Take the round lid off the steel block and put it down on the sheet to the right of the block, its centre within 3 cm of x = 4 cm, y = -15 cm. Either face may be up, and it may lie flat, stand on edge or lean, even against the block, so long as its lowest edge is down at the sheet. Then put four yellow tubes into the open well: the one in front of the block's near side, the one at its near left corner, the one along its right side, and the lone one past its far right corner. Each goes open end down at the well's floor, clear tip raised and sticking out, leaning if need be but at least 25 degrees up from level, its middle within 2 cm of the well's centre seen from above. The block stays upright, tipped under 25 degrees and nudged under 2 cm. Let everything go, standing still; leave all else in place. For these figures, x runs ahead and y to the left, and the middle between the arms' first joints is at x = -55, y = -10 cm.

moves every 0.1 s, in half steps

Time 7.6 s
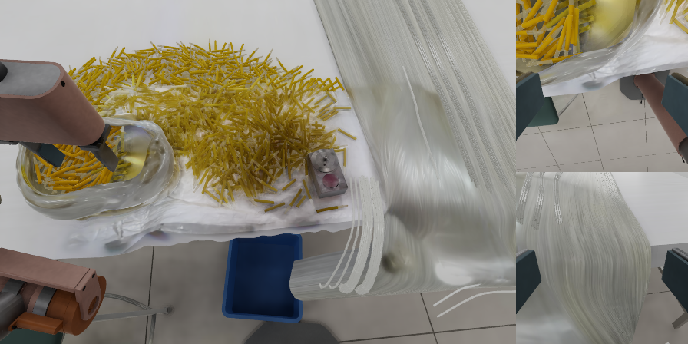C563 R637617271505536593600500495078e640594120 L435591303499600499599501490078e428584259

R486484507
R469466516
R430456535498498500500
R395454551496496498500
R376456563490490501500
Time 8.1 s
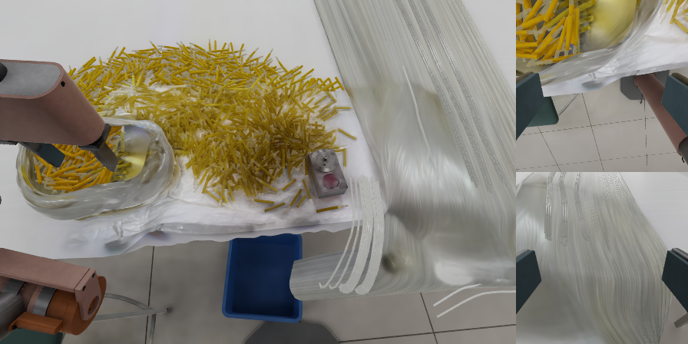C563 R622610278504541591600498497078e626602132 L435591303499600499599501490078e428584259

R374462567486486499500
R373464569482484497500e400548651
R369468569478484496500e412536669
R369470571478482496500
R369472571478480496500
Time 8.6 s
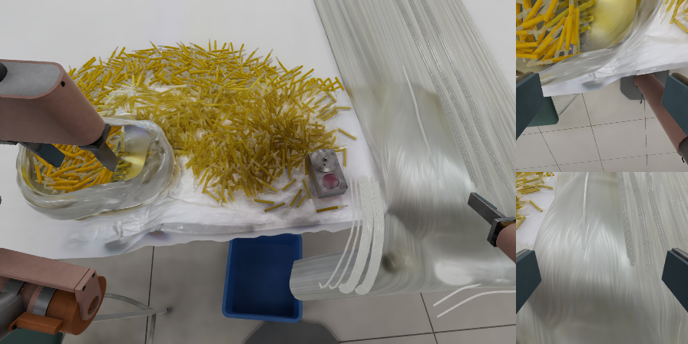C563 R594605293495558582599495509078e605612167 L435591303499600499599501490078e428584259

R369474569474480496500e451484682
R368476567472478494500e471470684
R373478569473476490500
R373482569473476492500
R370488565471476492500e506424670
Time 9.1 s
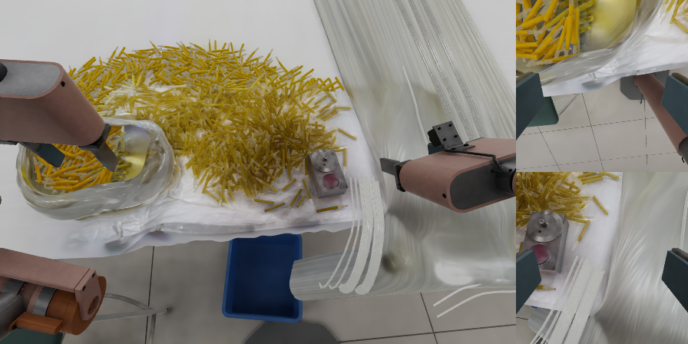C563 R561603310485578560596497529078e592603210 L435591303499600499599501490078e428584259

R374492565469476490500e520406673
R392500562473478490500
R408504555475480490500
R436510535483486493500e510422584
R466512524492492495500
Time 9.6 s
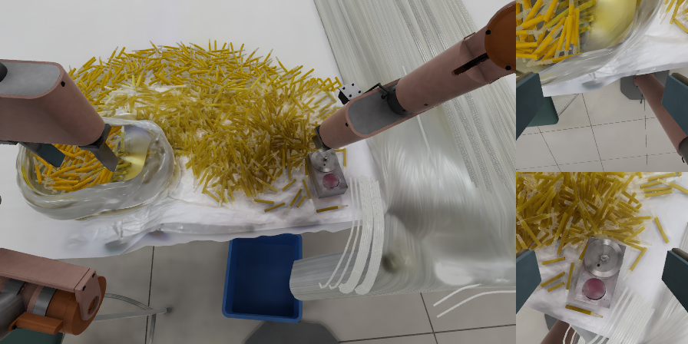C563 R534605323481592535589502545078e595580244 L435591303499600499599501490078e428584259

R485508511498494496500
R494502504
hold
hold
hold
hold
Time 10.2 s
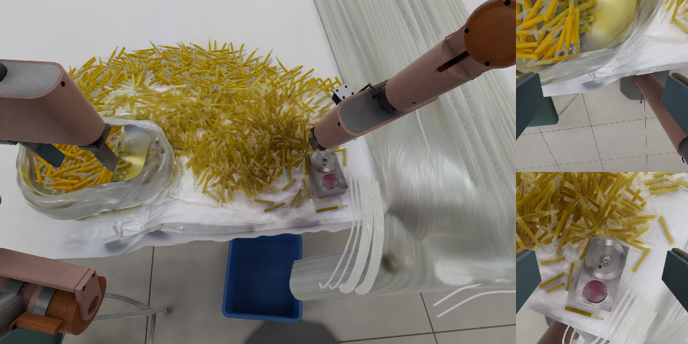C563 R533606324481592534589501546078e595578246 L435591303499600499599501490078e428584259

hold
hold
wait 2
R502514502498496498460
R504530504494492496460
R506552504490488495464
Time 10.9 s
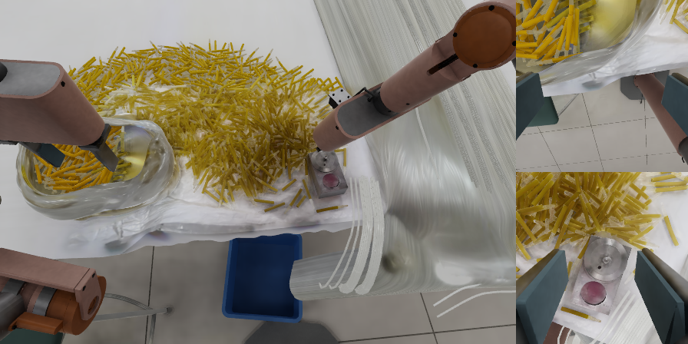C563 R533611324481593530586501551035e595577246 L435591303499600499599501490078e428584259

R508568505487482493479e517490515
R506568504490486495494e517494513
R506564504494494494500
R502552500
R500540498
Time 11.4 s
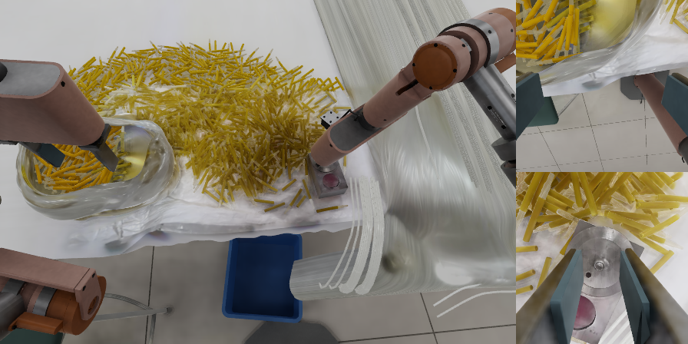C563 R534625325483596523582501558023e597577247 L435591303499600499599501490078e428584259

R500526498
R500512500e514504503
R500506500500500500477e515500507
R502504502502498500477
R502502500500500500493
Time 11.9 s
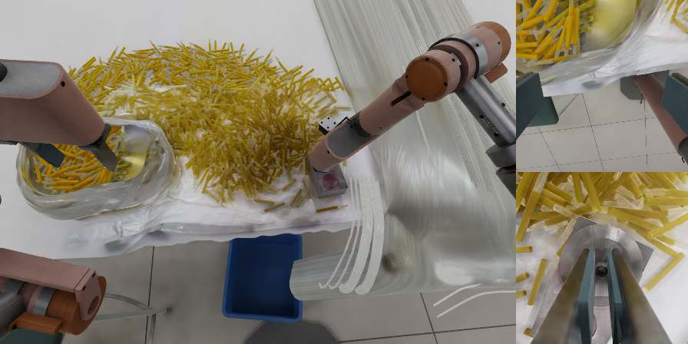C563 R533629325483596523581501558007e599577248 L435591303499600499599501490078e428584259

R502500500500500500493
R500500500500500500493
hold
R502480500
R504460502
R545480519500492500493
R589506536502482500493
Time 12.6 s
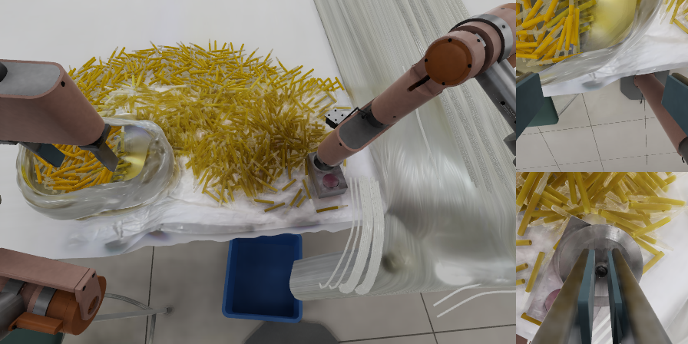C563 R539625327482596523578500563007e602577249 L435591303499600499599501490078e428584259

R601524539500486500493
R586534532498490502493
R556530520500494502493
R533524512500498500493
R512514503
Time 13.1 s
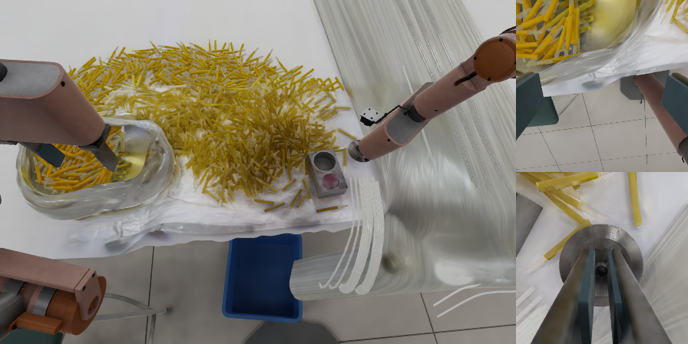C563 R555632333480596520573501569007e614579250 L435591303499600499599501490078e428584259

hold
hold
hold
R502506500
R502514500
R500518500
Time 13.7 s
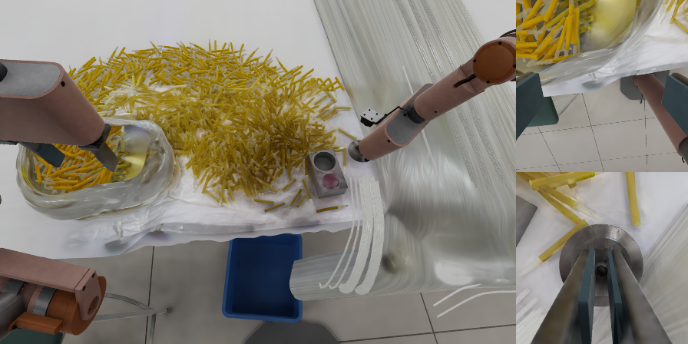C563 R555634333479596521573501569007e614580249 L435591303499600499599501490078e428584259

R500520498
R502516498
R500510500
R500506500500500500514
R500502500500500500509
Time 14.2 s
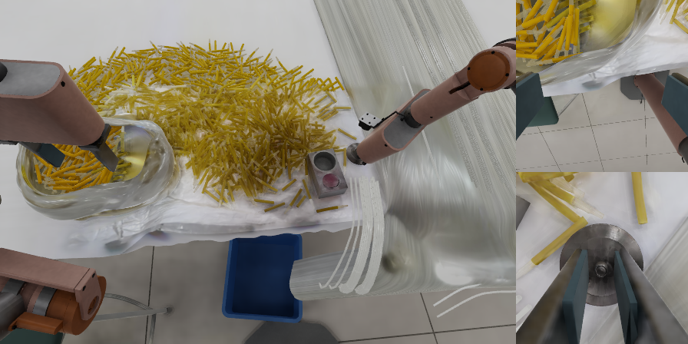C563 R555636333479596521573501569017e614581249 L435591303499600499599501490078e428584259

hold
hold
hold
hold
R502484500
R500468500
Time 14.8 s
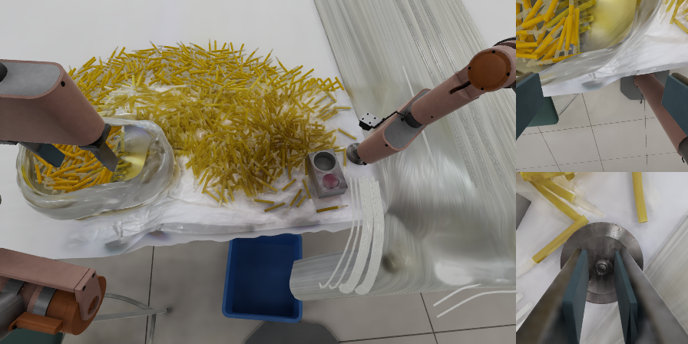C563 R555635333479596521572501569016e613579250 L435591303499600499599501490078e428584259

R486466529502492502500
R474470556504484506500
R470486562505486508500
R472502560504486506500
R479508542504490504500
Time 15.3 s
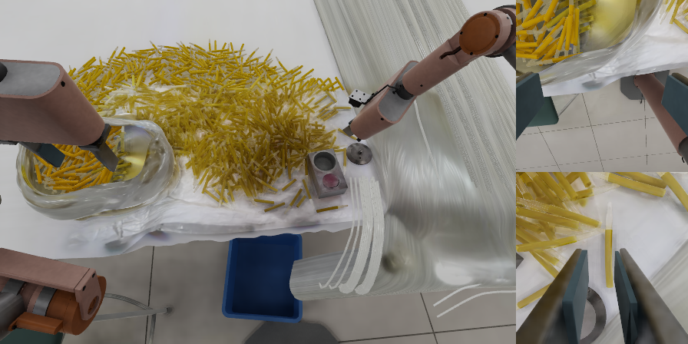C563 R550631346473594522563500578016e608568256 L435591303499600499599501490078e428584259

R488508525
R495506510
hold
hold
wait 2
R500508500
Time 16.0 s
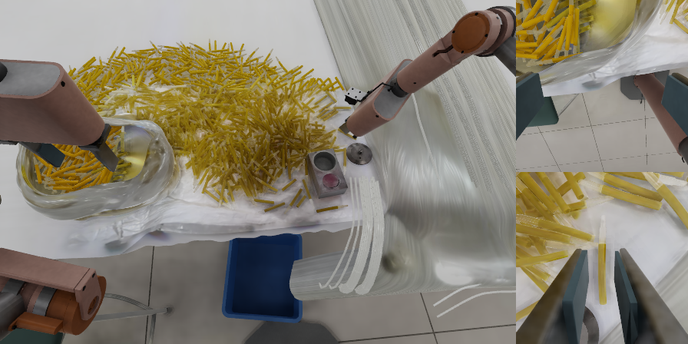C563 R549633348472594522562500578016e606565258 L435591303499600499599501490078e428584259

R500518500
R500526500
R500528500
R500522498
R500514498
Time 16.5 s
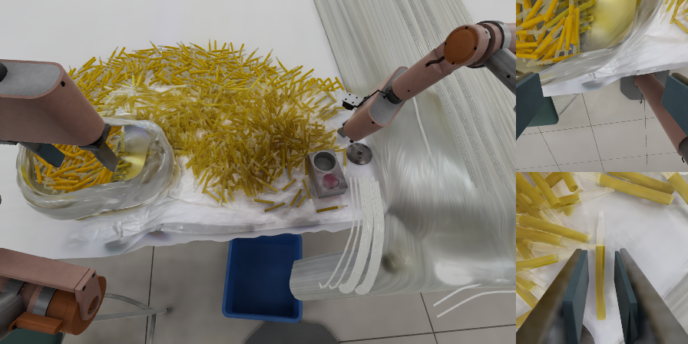C563 R549638348472593522562500578016e605565257 L435591303499600499599501490078e428584259

R500506500500498500484
R500502500500498500484
hold
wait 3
R500482500500500502496
R498464498
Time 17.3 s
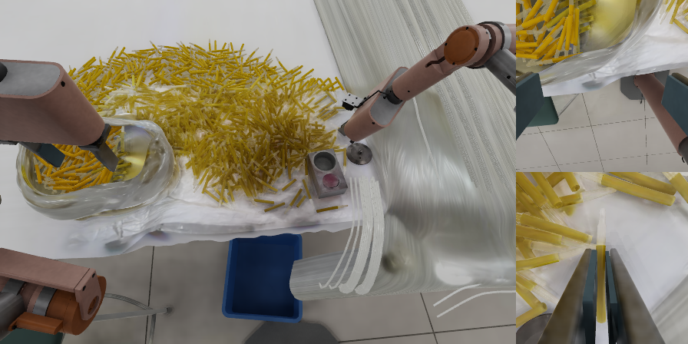C563 R549637348472593522561500579005e606568256 L435591303499600499599501490078e428584259

R482448479504504522496
R465438462509508539496
R462454449509510547496
R460466445512510551496
R458478441512510553496
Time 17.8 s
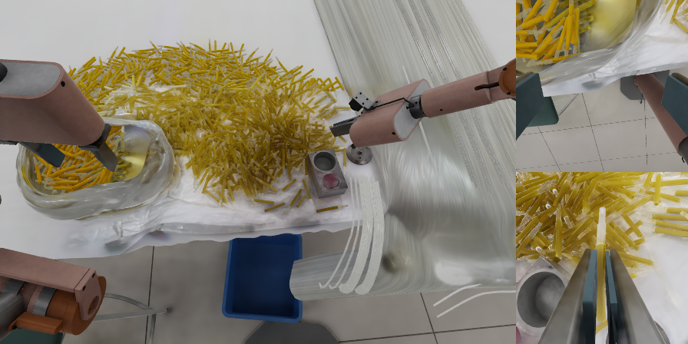C563 R538623337441574532564518575005e615588241 L435591303499600499599501490078e428584259

R458486441510512553496
R464504448507510546496
R469514454505508540496e506556415
R480522469502506526496e510534445
R493528482501504512496
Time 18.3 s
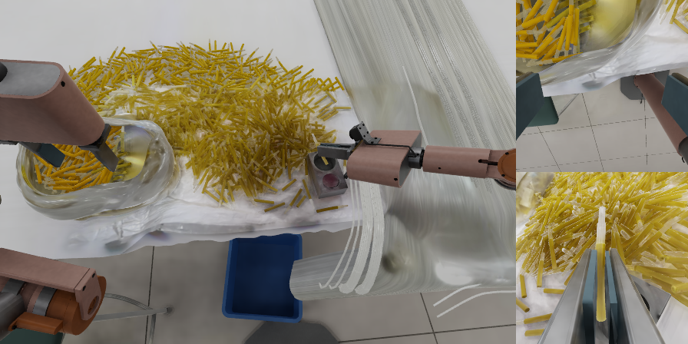C563 R530624327422548541560535572005e617604221 L435591303499600499599501490078e428584259

R497516492
R500506498
hold
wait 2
R500512500
R500524498
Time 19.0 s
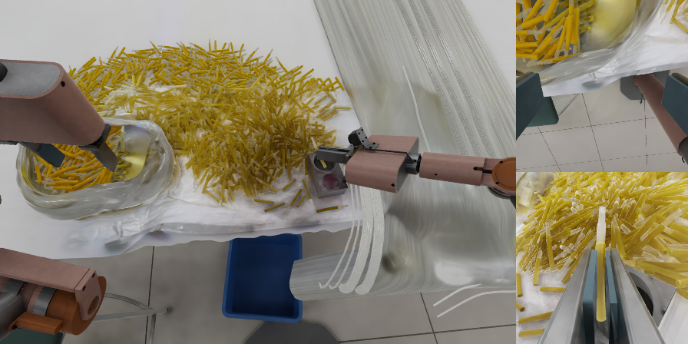C563 R530626327422546542560536572005e617605219 L435591303499600499599501490078e428584259

R504518494
R505510492
R504504494e522502502
R504502496e524500504
R504502498502498498514
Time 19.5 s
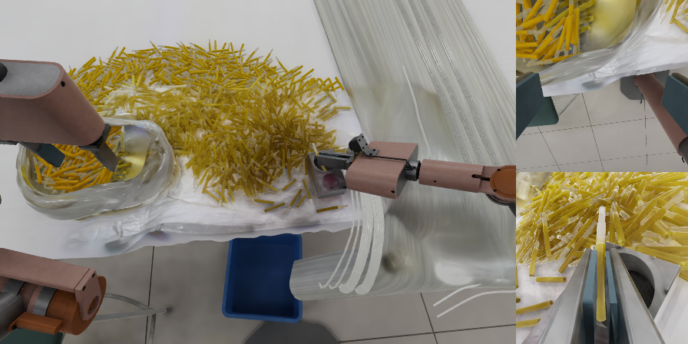C563 R531629325422546542560536571009e620606218 L435591303499600499599501490078e428584259

R502500498500500500508
hold
hold
hold
hold
R506482506500502498500
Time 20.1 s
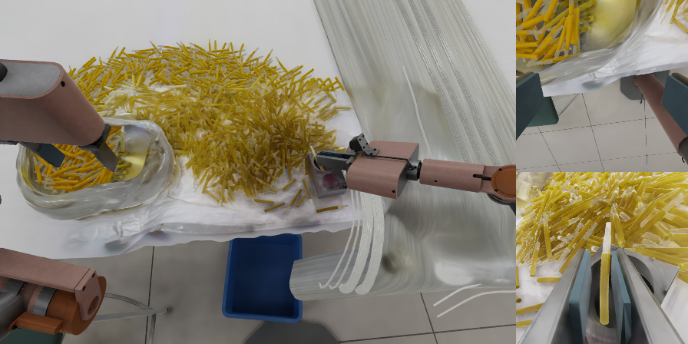C563 R532628325422546542560536571012e620606218 L435591303499600499599501490078e428584259

R511464509498504496500
R523462510491526483500
R533468510482546469500
R532478506483548461500e474484528
R530486504483550461500e457474539
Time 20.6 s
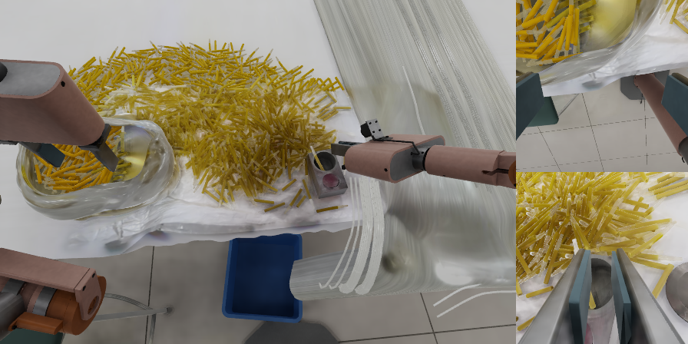C563 R540622327452568555587530539012e617603223 L435591303499600499599501490078e428584259

R530498502481552459500
R528506500479552461500
R520514501482546467500e442450554
R518522501484540471500e456446555
R512524501490522479500
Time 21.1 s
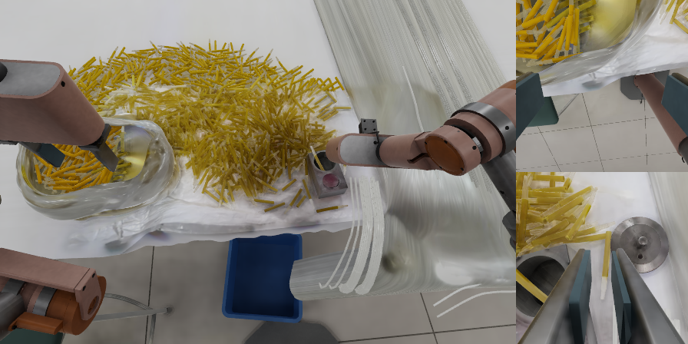C563 R547627327499586551600504494012e602592234 L435591303499600499599501490078e428584259

R504524500495510488500
R502516500498506496500
R500506500e509494511
Re511494511
hold
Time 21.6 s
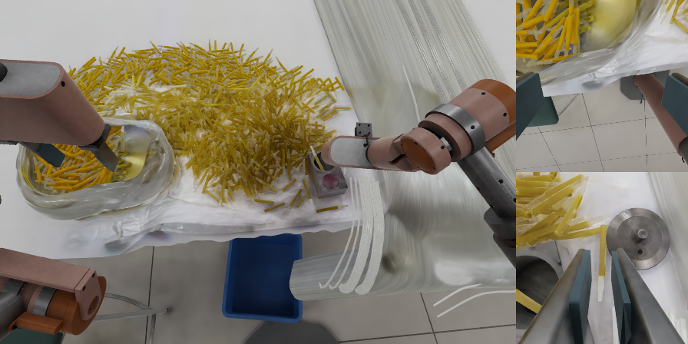C563 R547630327504587550600501490012e601590236 L435591303499600499599501490078e428584259

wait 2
R500508498
R502516498
R502526498
R500532498e521498511
R500528498e525496516
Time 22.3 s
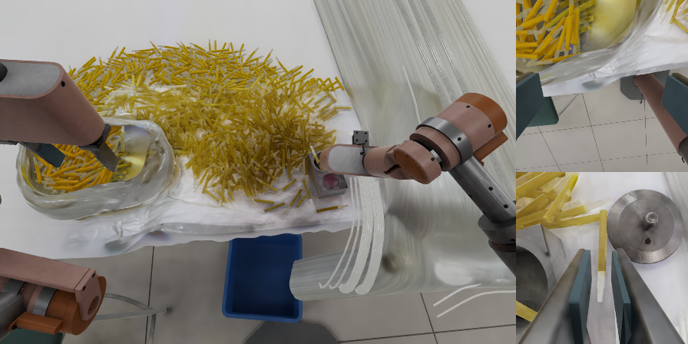C563 R547635326504587549599501490012e603591236 L435591303499600499599501490078e428584259

R504524502
R502516502
R500512500
R500506500500500500487e513492513
R500502498500500500487e517490517
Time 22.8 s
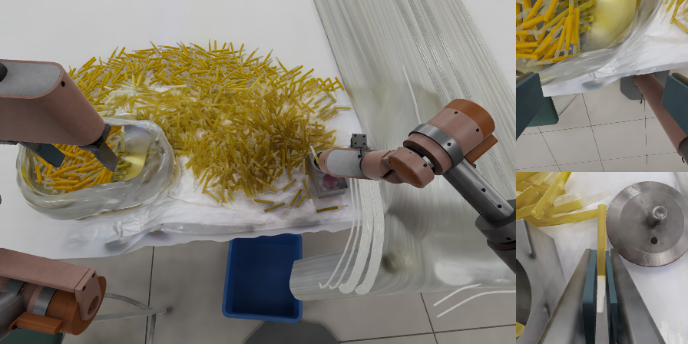C563 R547638327504587550599501490005e606590238 L435591303499600499599501490078e428584259

hold
hold
hold
hold
R500480500498502500496
R498460500496504502496
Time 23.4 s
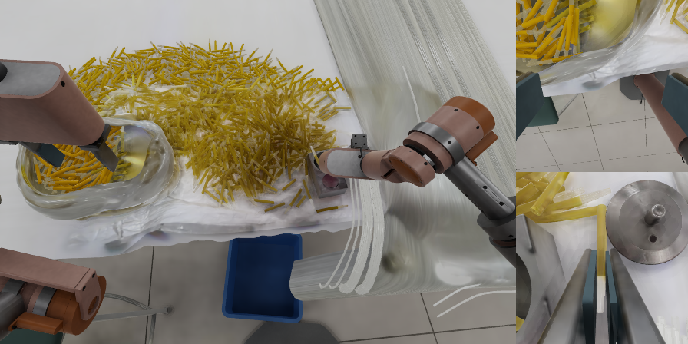C563 R547638326505587549599500490005e607590239 L435591303499600499599501490078e428584259

R488434497487520513496
R477418494479536521496
R467428492474542526496
R465444490470546530496e458436535
R465460488468550532496e476440536
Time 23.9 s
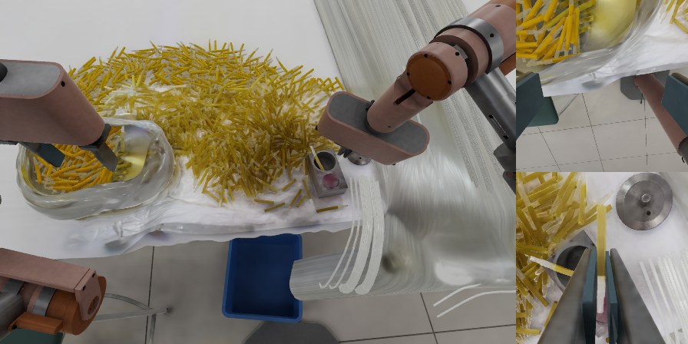C563 R541621324498596527586515452005e597576248 L435591303499600499599501490078e428584259

R465472488468550530496
R467486486468548530496
R467494486470548530496
R473516490476538524496
R481538491481526517496
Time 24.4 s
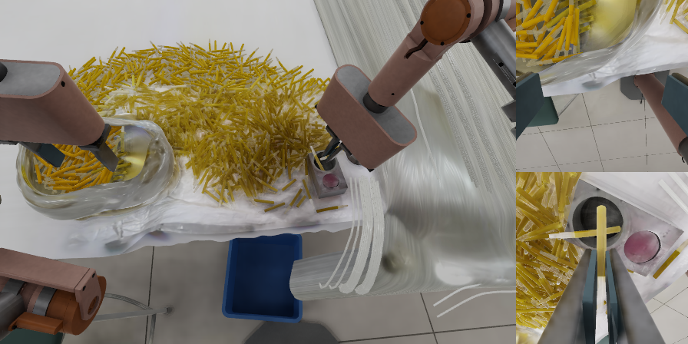C563 R533620320480598505554516417005e596568253 L435591303499600499599501490078e428584259

R492542495491514509496
R498538498
R500522498
R500504500
hold
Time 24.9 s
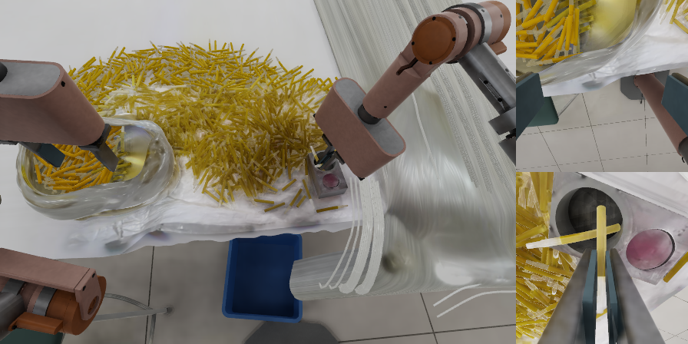C563 R532626319477597503550515414005e595570251 L435591303499600499599501490078e428584259

hold
R504512504
R507522508
R509518507
R508510505
R506504504
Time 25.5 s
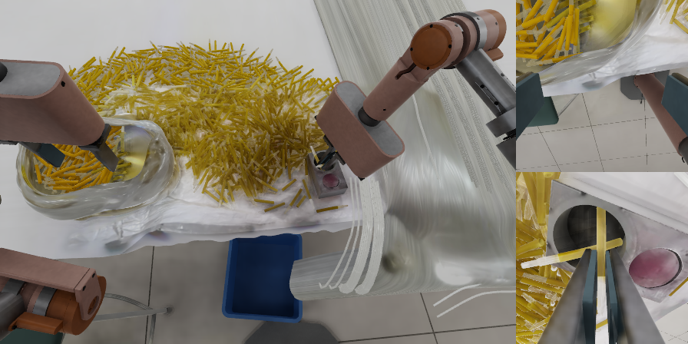C563 R533629321477597504550515415005e596570251 L435591303499600499599501490078e428584259

R504500504
R502500502500500500514
R502500502500500500508
hold
hold
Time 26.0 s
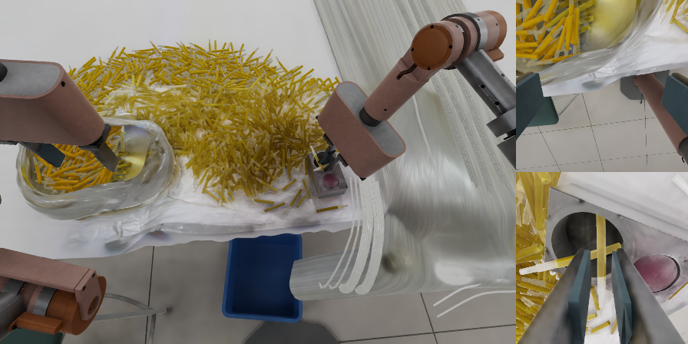C563 R534630321477597503550515415012e596571251 L435591303499600499599501490078e428584259

hold
hold
R500482498502498500500
R502466494504496498500
R495472488519476489500
R491482485535458482500
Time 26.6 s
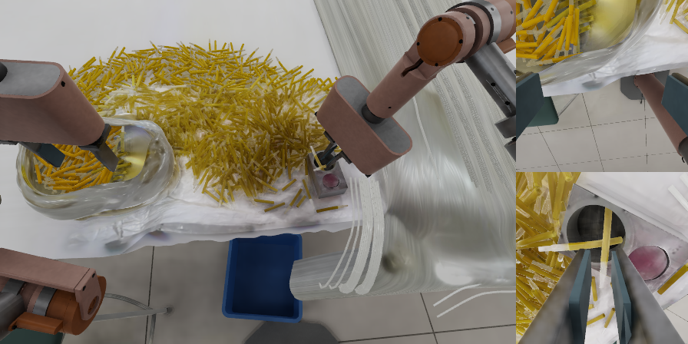C563 R534625321480598509557519420012e597572251 L435591303499600499599501490078e428584259

R488492479541452479500
R488496477542450477500
R488500475542450475500
R486500475542450477500
R488502475542450477500e549534485
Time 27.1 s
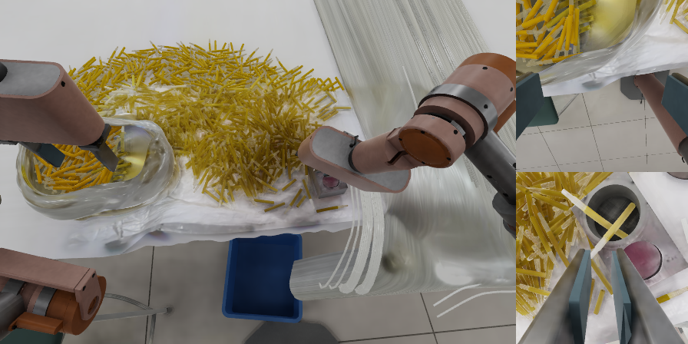C563 R530623314489590542592525470012e604584243 L435591303499600499599501490078e428584259

R488504473542450477500e553530486
R488508473542450477500
R490510471542450477500
R492512474537456479500
R492514476531464482500e535542457
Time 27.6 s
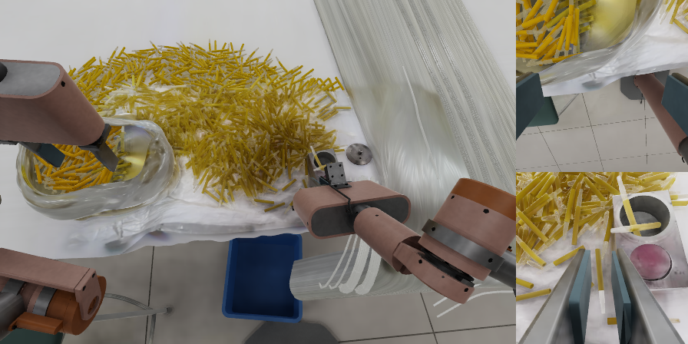C563 R527624308481572567598507520012e618591240 L435591303499600499599501490078e428584259

R495516484521476488500e514546447
R497520486512486495500
R500512496506494498500
R502504498e499510488
Re495508488
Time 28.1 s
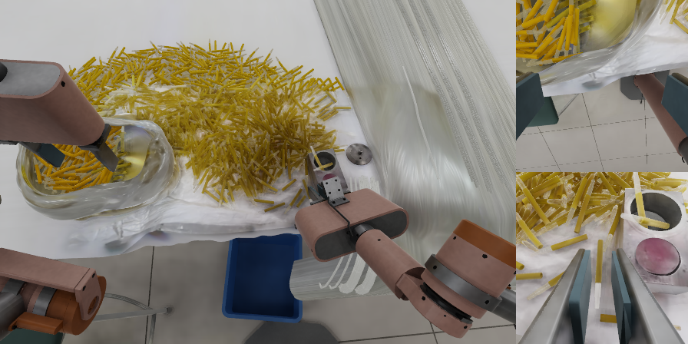C563 R526627306478567571595500530012e620597232 L435591303499600499599501490078e428584259

hold
hold
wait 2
R498510500
R496520498
R496530496e485524463
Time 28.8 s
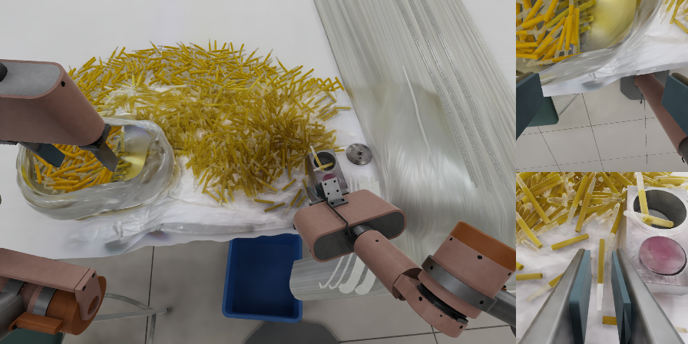C563 R526629306477567571595500530012e620599231 L435591303499600499599501490078e428584259

R496536496e483530451
R498536496
R500530498
R502522500
R502514500e488516471
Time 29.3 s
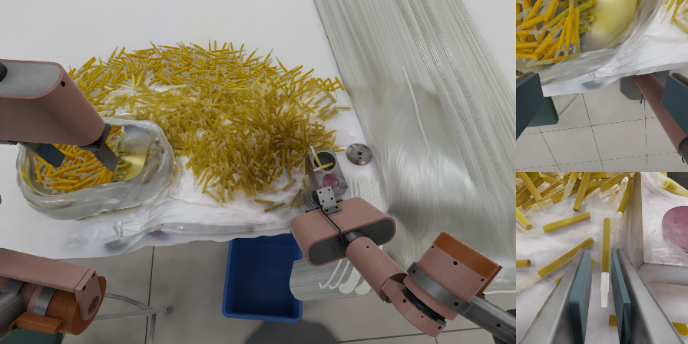C563 R525636306477567571595500530012e618603224 L435591303499600499599501490078e428584259

R502508500500500500487e486516469
R500504498498502502487
hold
hold
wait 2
R500480500
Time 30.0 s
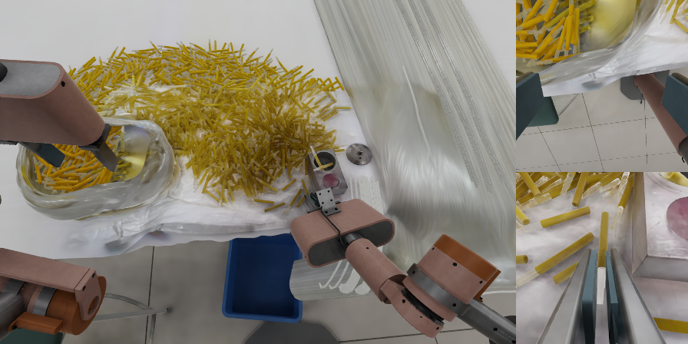C563 R525637305477567571595501530005e616604222 L435591303499600499599501490078e428584259

R500458500
R509426509492492495496
R515404519483486491496
R529414538471478488496
R537438547461468481496
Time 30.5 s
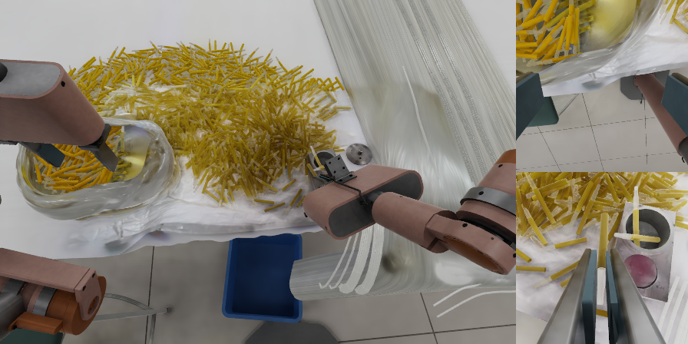C563 R529620309475580554589498545005e615594235 L435591303499600499599501490078e428584259

R544466555458468479496
R546488555456468479496
R539516543463472483496
R531536536469478486496
R519538521481488491496
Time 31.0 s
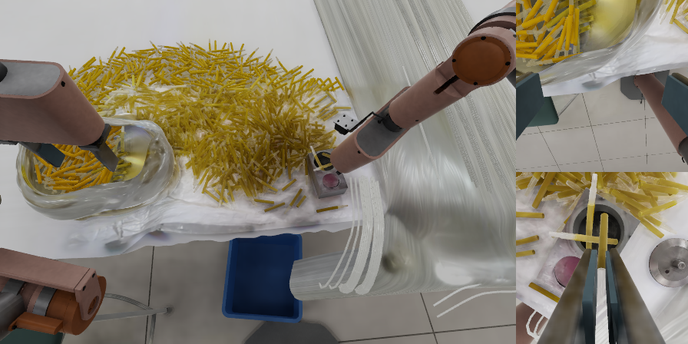C563 R539621320479596520574502568005e612575253 L435591303499600499599501490078e428584259

R509534507492498497496
R500520500e485506493
R500506500e490504495
hold
hold
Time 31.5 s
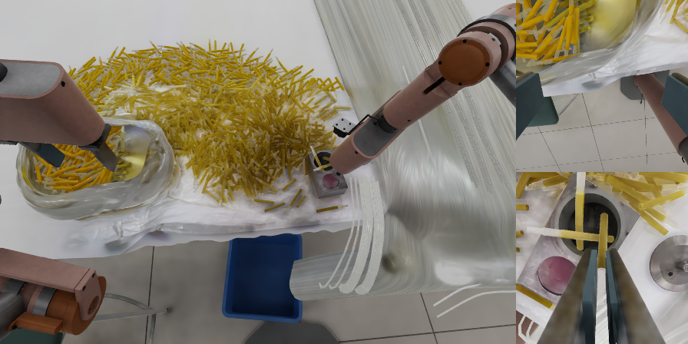C563 R540626321481597516573503568005e610575253 L435591303499600499599501490078e428584259

hold
R498506502
R494512502
R492512505
R492508507
R496506506
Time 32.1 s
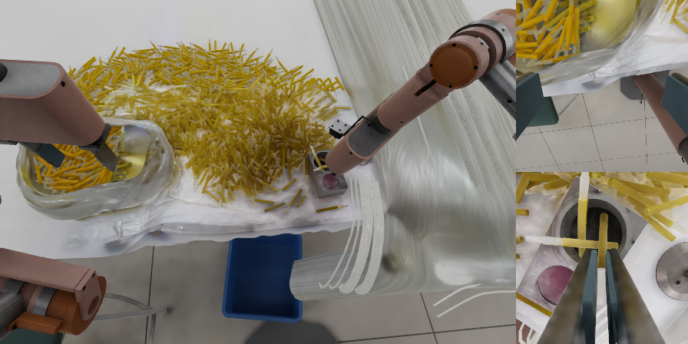C563 R538628322480597515573504568005e608574253 L435591303499600499599501490078e428584259

R496504504
R498502502500500500514
R500500502500500500508
hold
Re492502497
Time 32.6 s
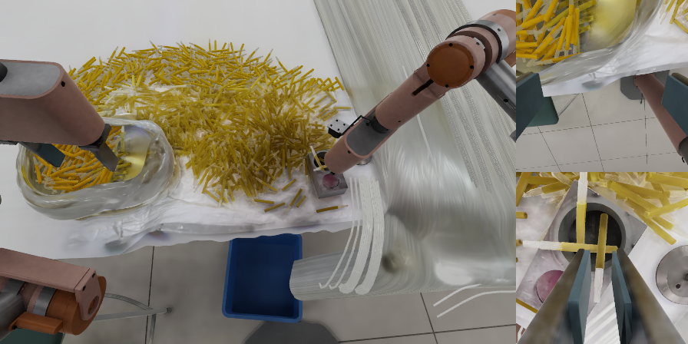C563 R538628323481597516573504568013e608574253 L435591303499600499599501490078e428584259

Re492504497
hold
hold
hold
R500480498500498500500
R500458496500496502500
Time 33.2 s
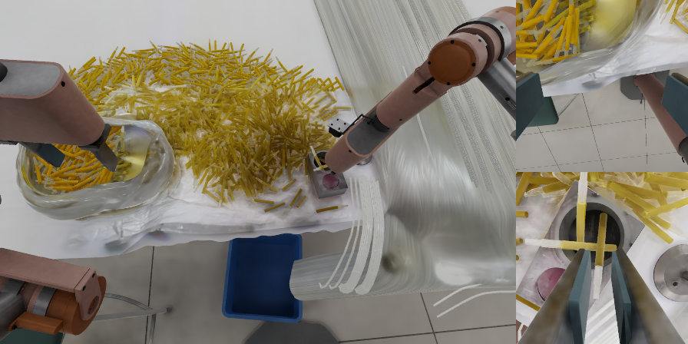C563 R538626322480597515572504569012e609575252 L435591303499600499599501490078e428584259

R498460478507470518500
R499472460512446533500
R507490451513440539500
R508498449513440539500
R508510449513440539500
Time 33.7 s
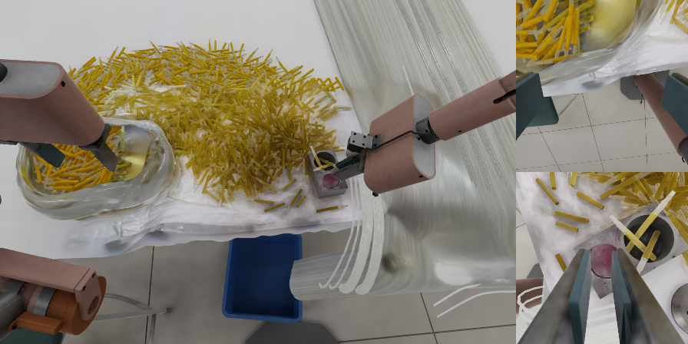C563 R537621311446584506524508597012e624586245 L435591303499600499599501490078e428584259

R508518449513440539500
R509532455509448535500
R507542459506454530500
R504544476501474518500
R503542490499490508500
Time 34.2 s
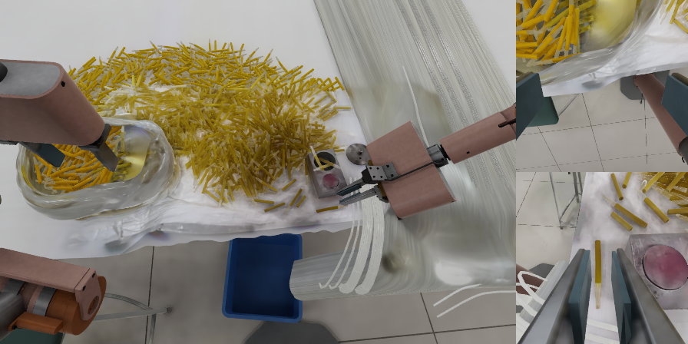C563 R539629301428568486482500598012e629592239 L435591303499600499599501490078e428584259

R502524496
R500506498
hold
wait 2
R500510500
R500520500
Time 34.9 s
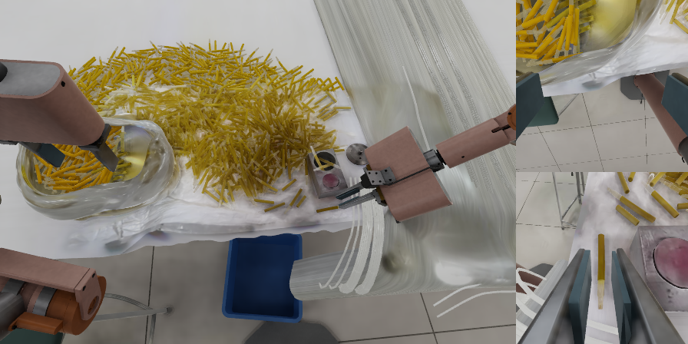C563 R539632301427567485481500598012e629592238 L435591303499600499599501490078e428584259

R498526500
R498528500
R500522498
R500514498
R500506500500502500487
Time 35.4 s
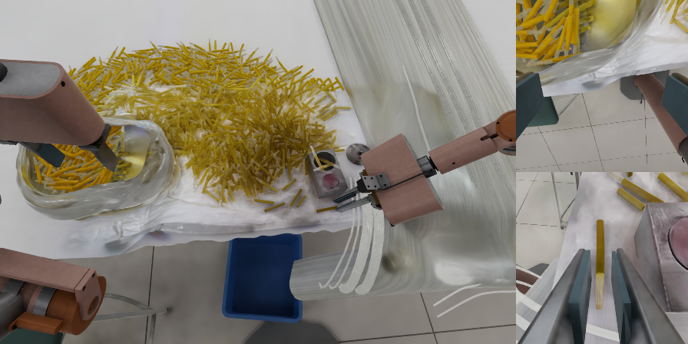C563 R538637301427566486481500598008e628593237 L435591303499600499599501490078e428584259

R500502500500502500487
hold
hold
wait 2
R500478500
R500454500
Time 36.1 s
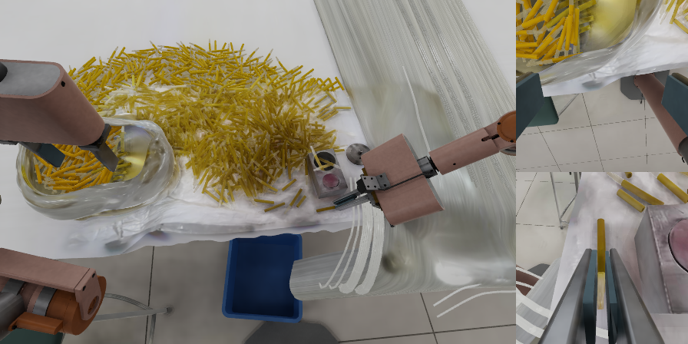C563 R538635300427567486482501598004e627592239 L435591303499600499599501490078e428584259

R499426520509490491496
R499408540521480481496
R498428564530470472496
R497456576536462465496
R498480580535462461496
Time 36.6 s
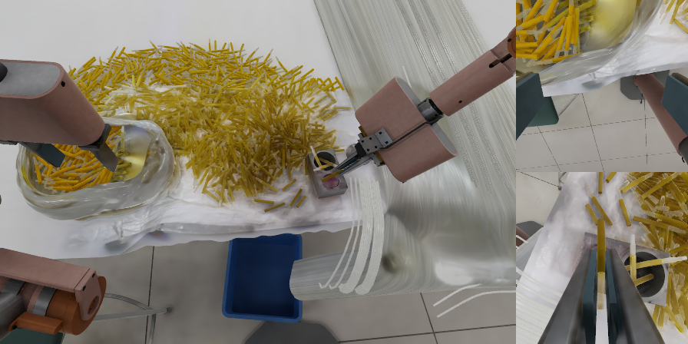C563 R538619314447584488456485589004e620574254 L435591303499600499599501490078e428584259

R498494582537462461496
R499508572532468466496
R500516560528472470496
R490518535517482483496
R487518517508492493496
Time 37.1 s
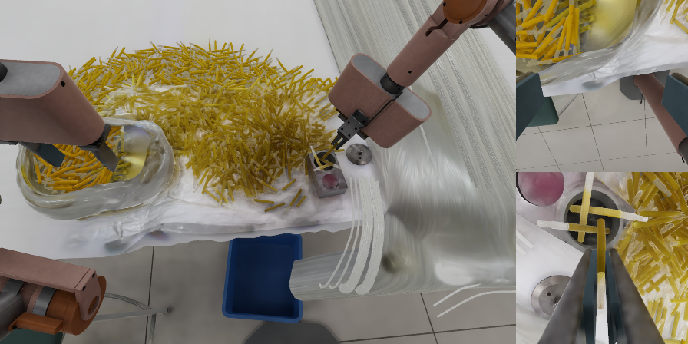C563 R539623330473596501431480569004e600561258 L435591303499600499599501490078e428584259

R494510506
hold
hold
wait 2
R496510498
R494522496
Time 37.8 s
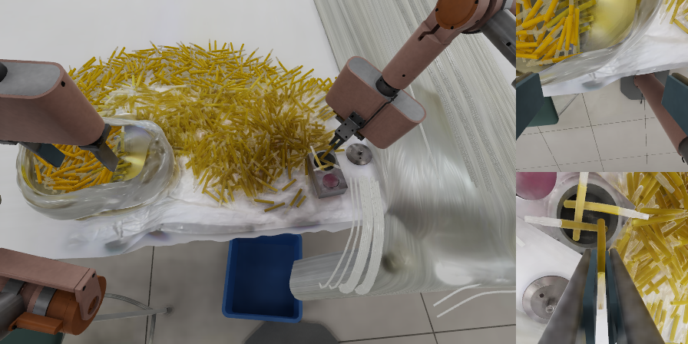C563 R539625330474596501430480569004e598560258 L435591303499600499599501490078e428584259

R487522491
R483520485
R483514487
R487510491
R494504494500500500514
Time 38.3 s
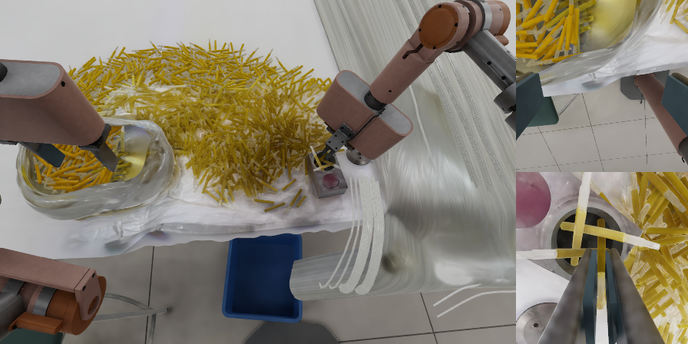C563 R535629327473596501430480569009e596563256 L435591303499600499599501490078e428584259

R498502498500500500508
hold
hold
hold
hold
R502482498
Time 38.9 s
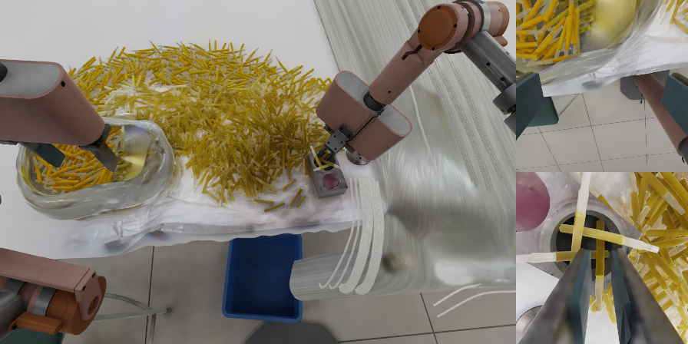C563 R534629327473596501430480569012e596563256 L435591303499600499599501490078e428584259

R502466496
R497448492500500500540
R491434487500500500540
R491448491500498500540
R494466496500498500526
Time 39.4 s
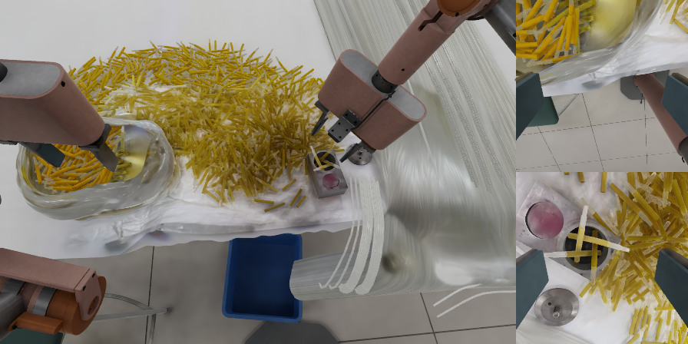C563 R534617325474596501430480568072e597562257 L435591303499600499599501490078e428584259

R498484498500500500509
R500496498
hold
hold
hold
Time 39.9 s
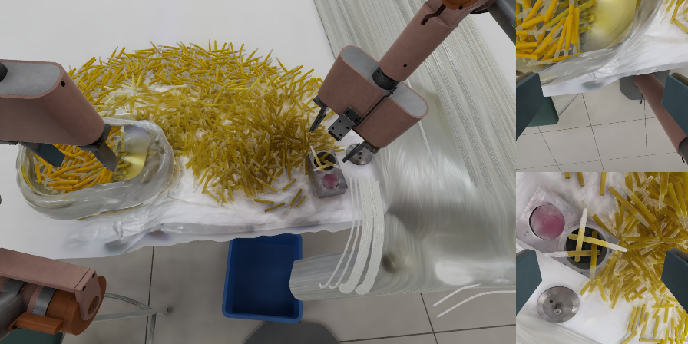C563 R533615325474596501430480568077e597561257 L435591303499600499599501490078e428584259

hold
hold
hold
hold
hold
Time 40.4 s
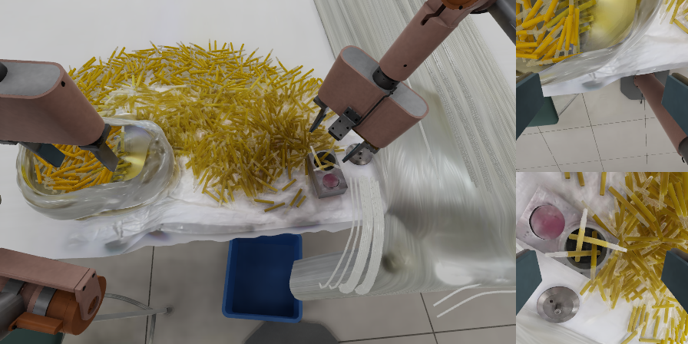C563 R533615325474596501430480568077e597561257 L435591303499600499599501490078e428584259

hold
hold
hold
hold
hold
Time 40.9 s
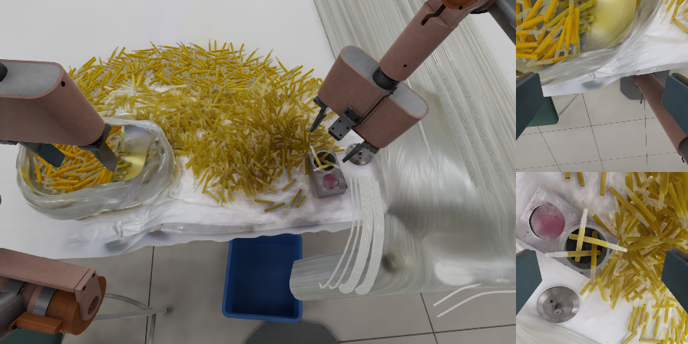C563 R533615325474596501430480568077e597561257 L435591303499600499599501490078e428584259

done
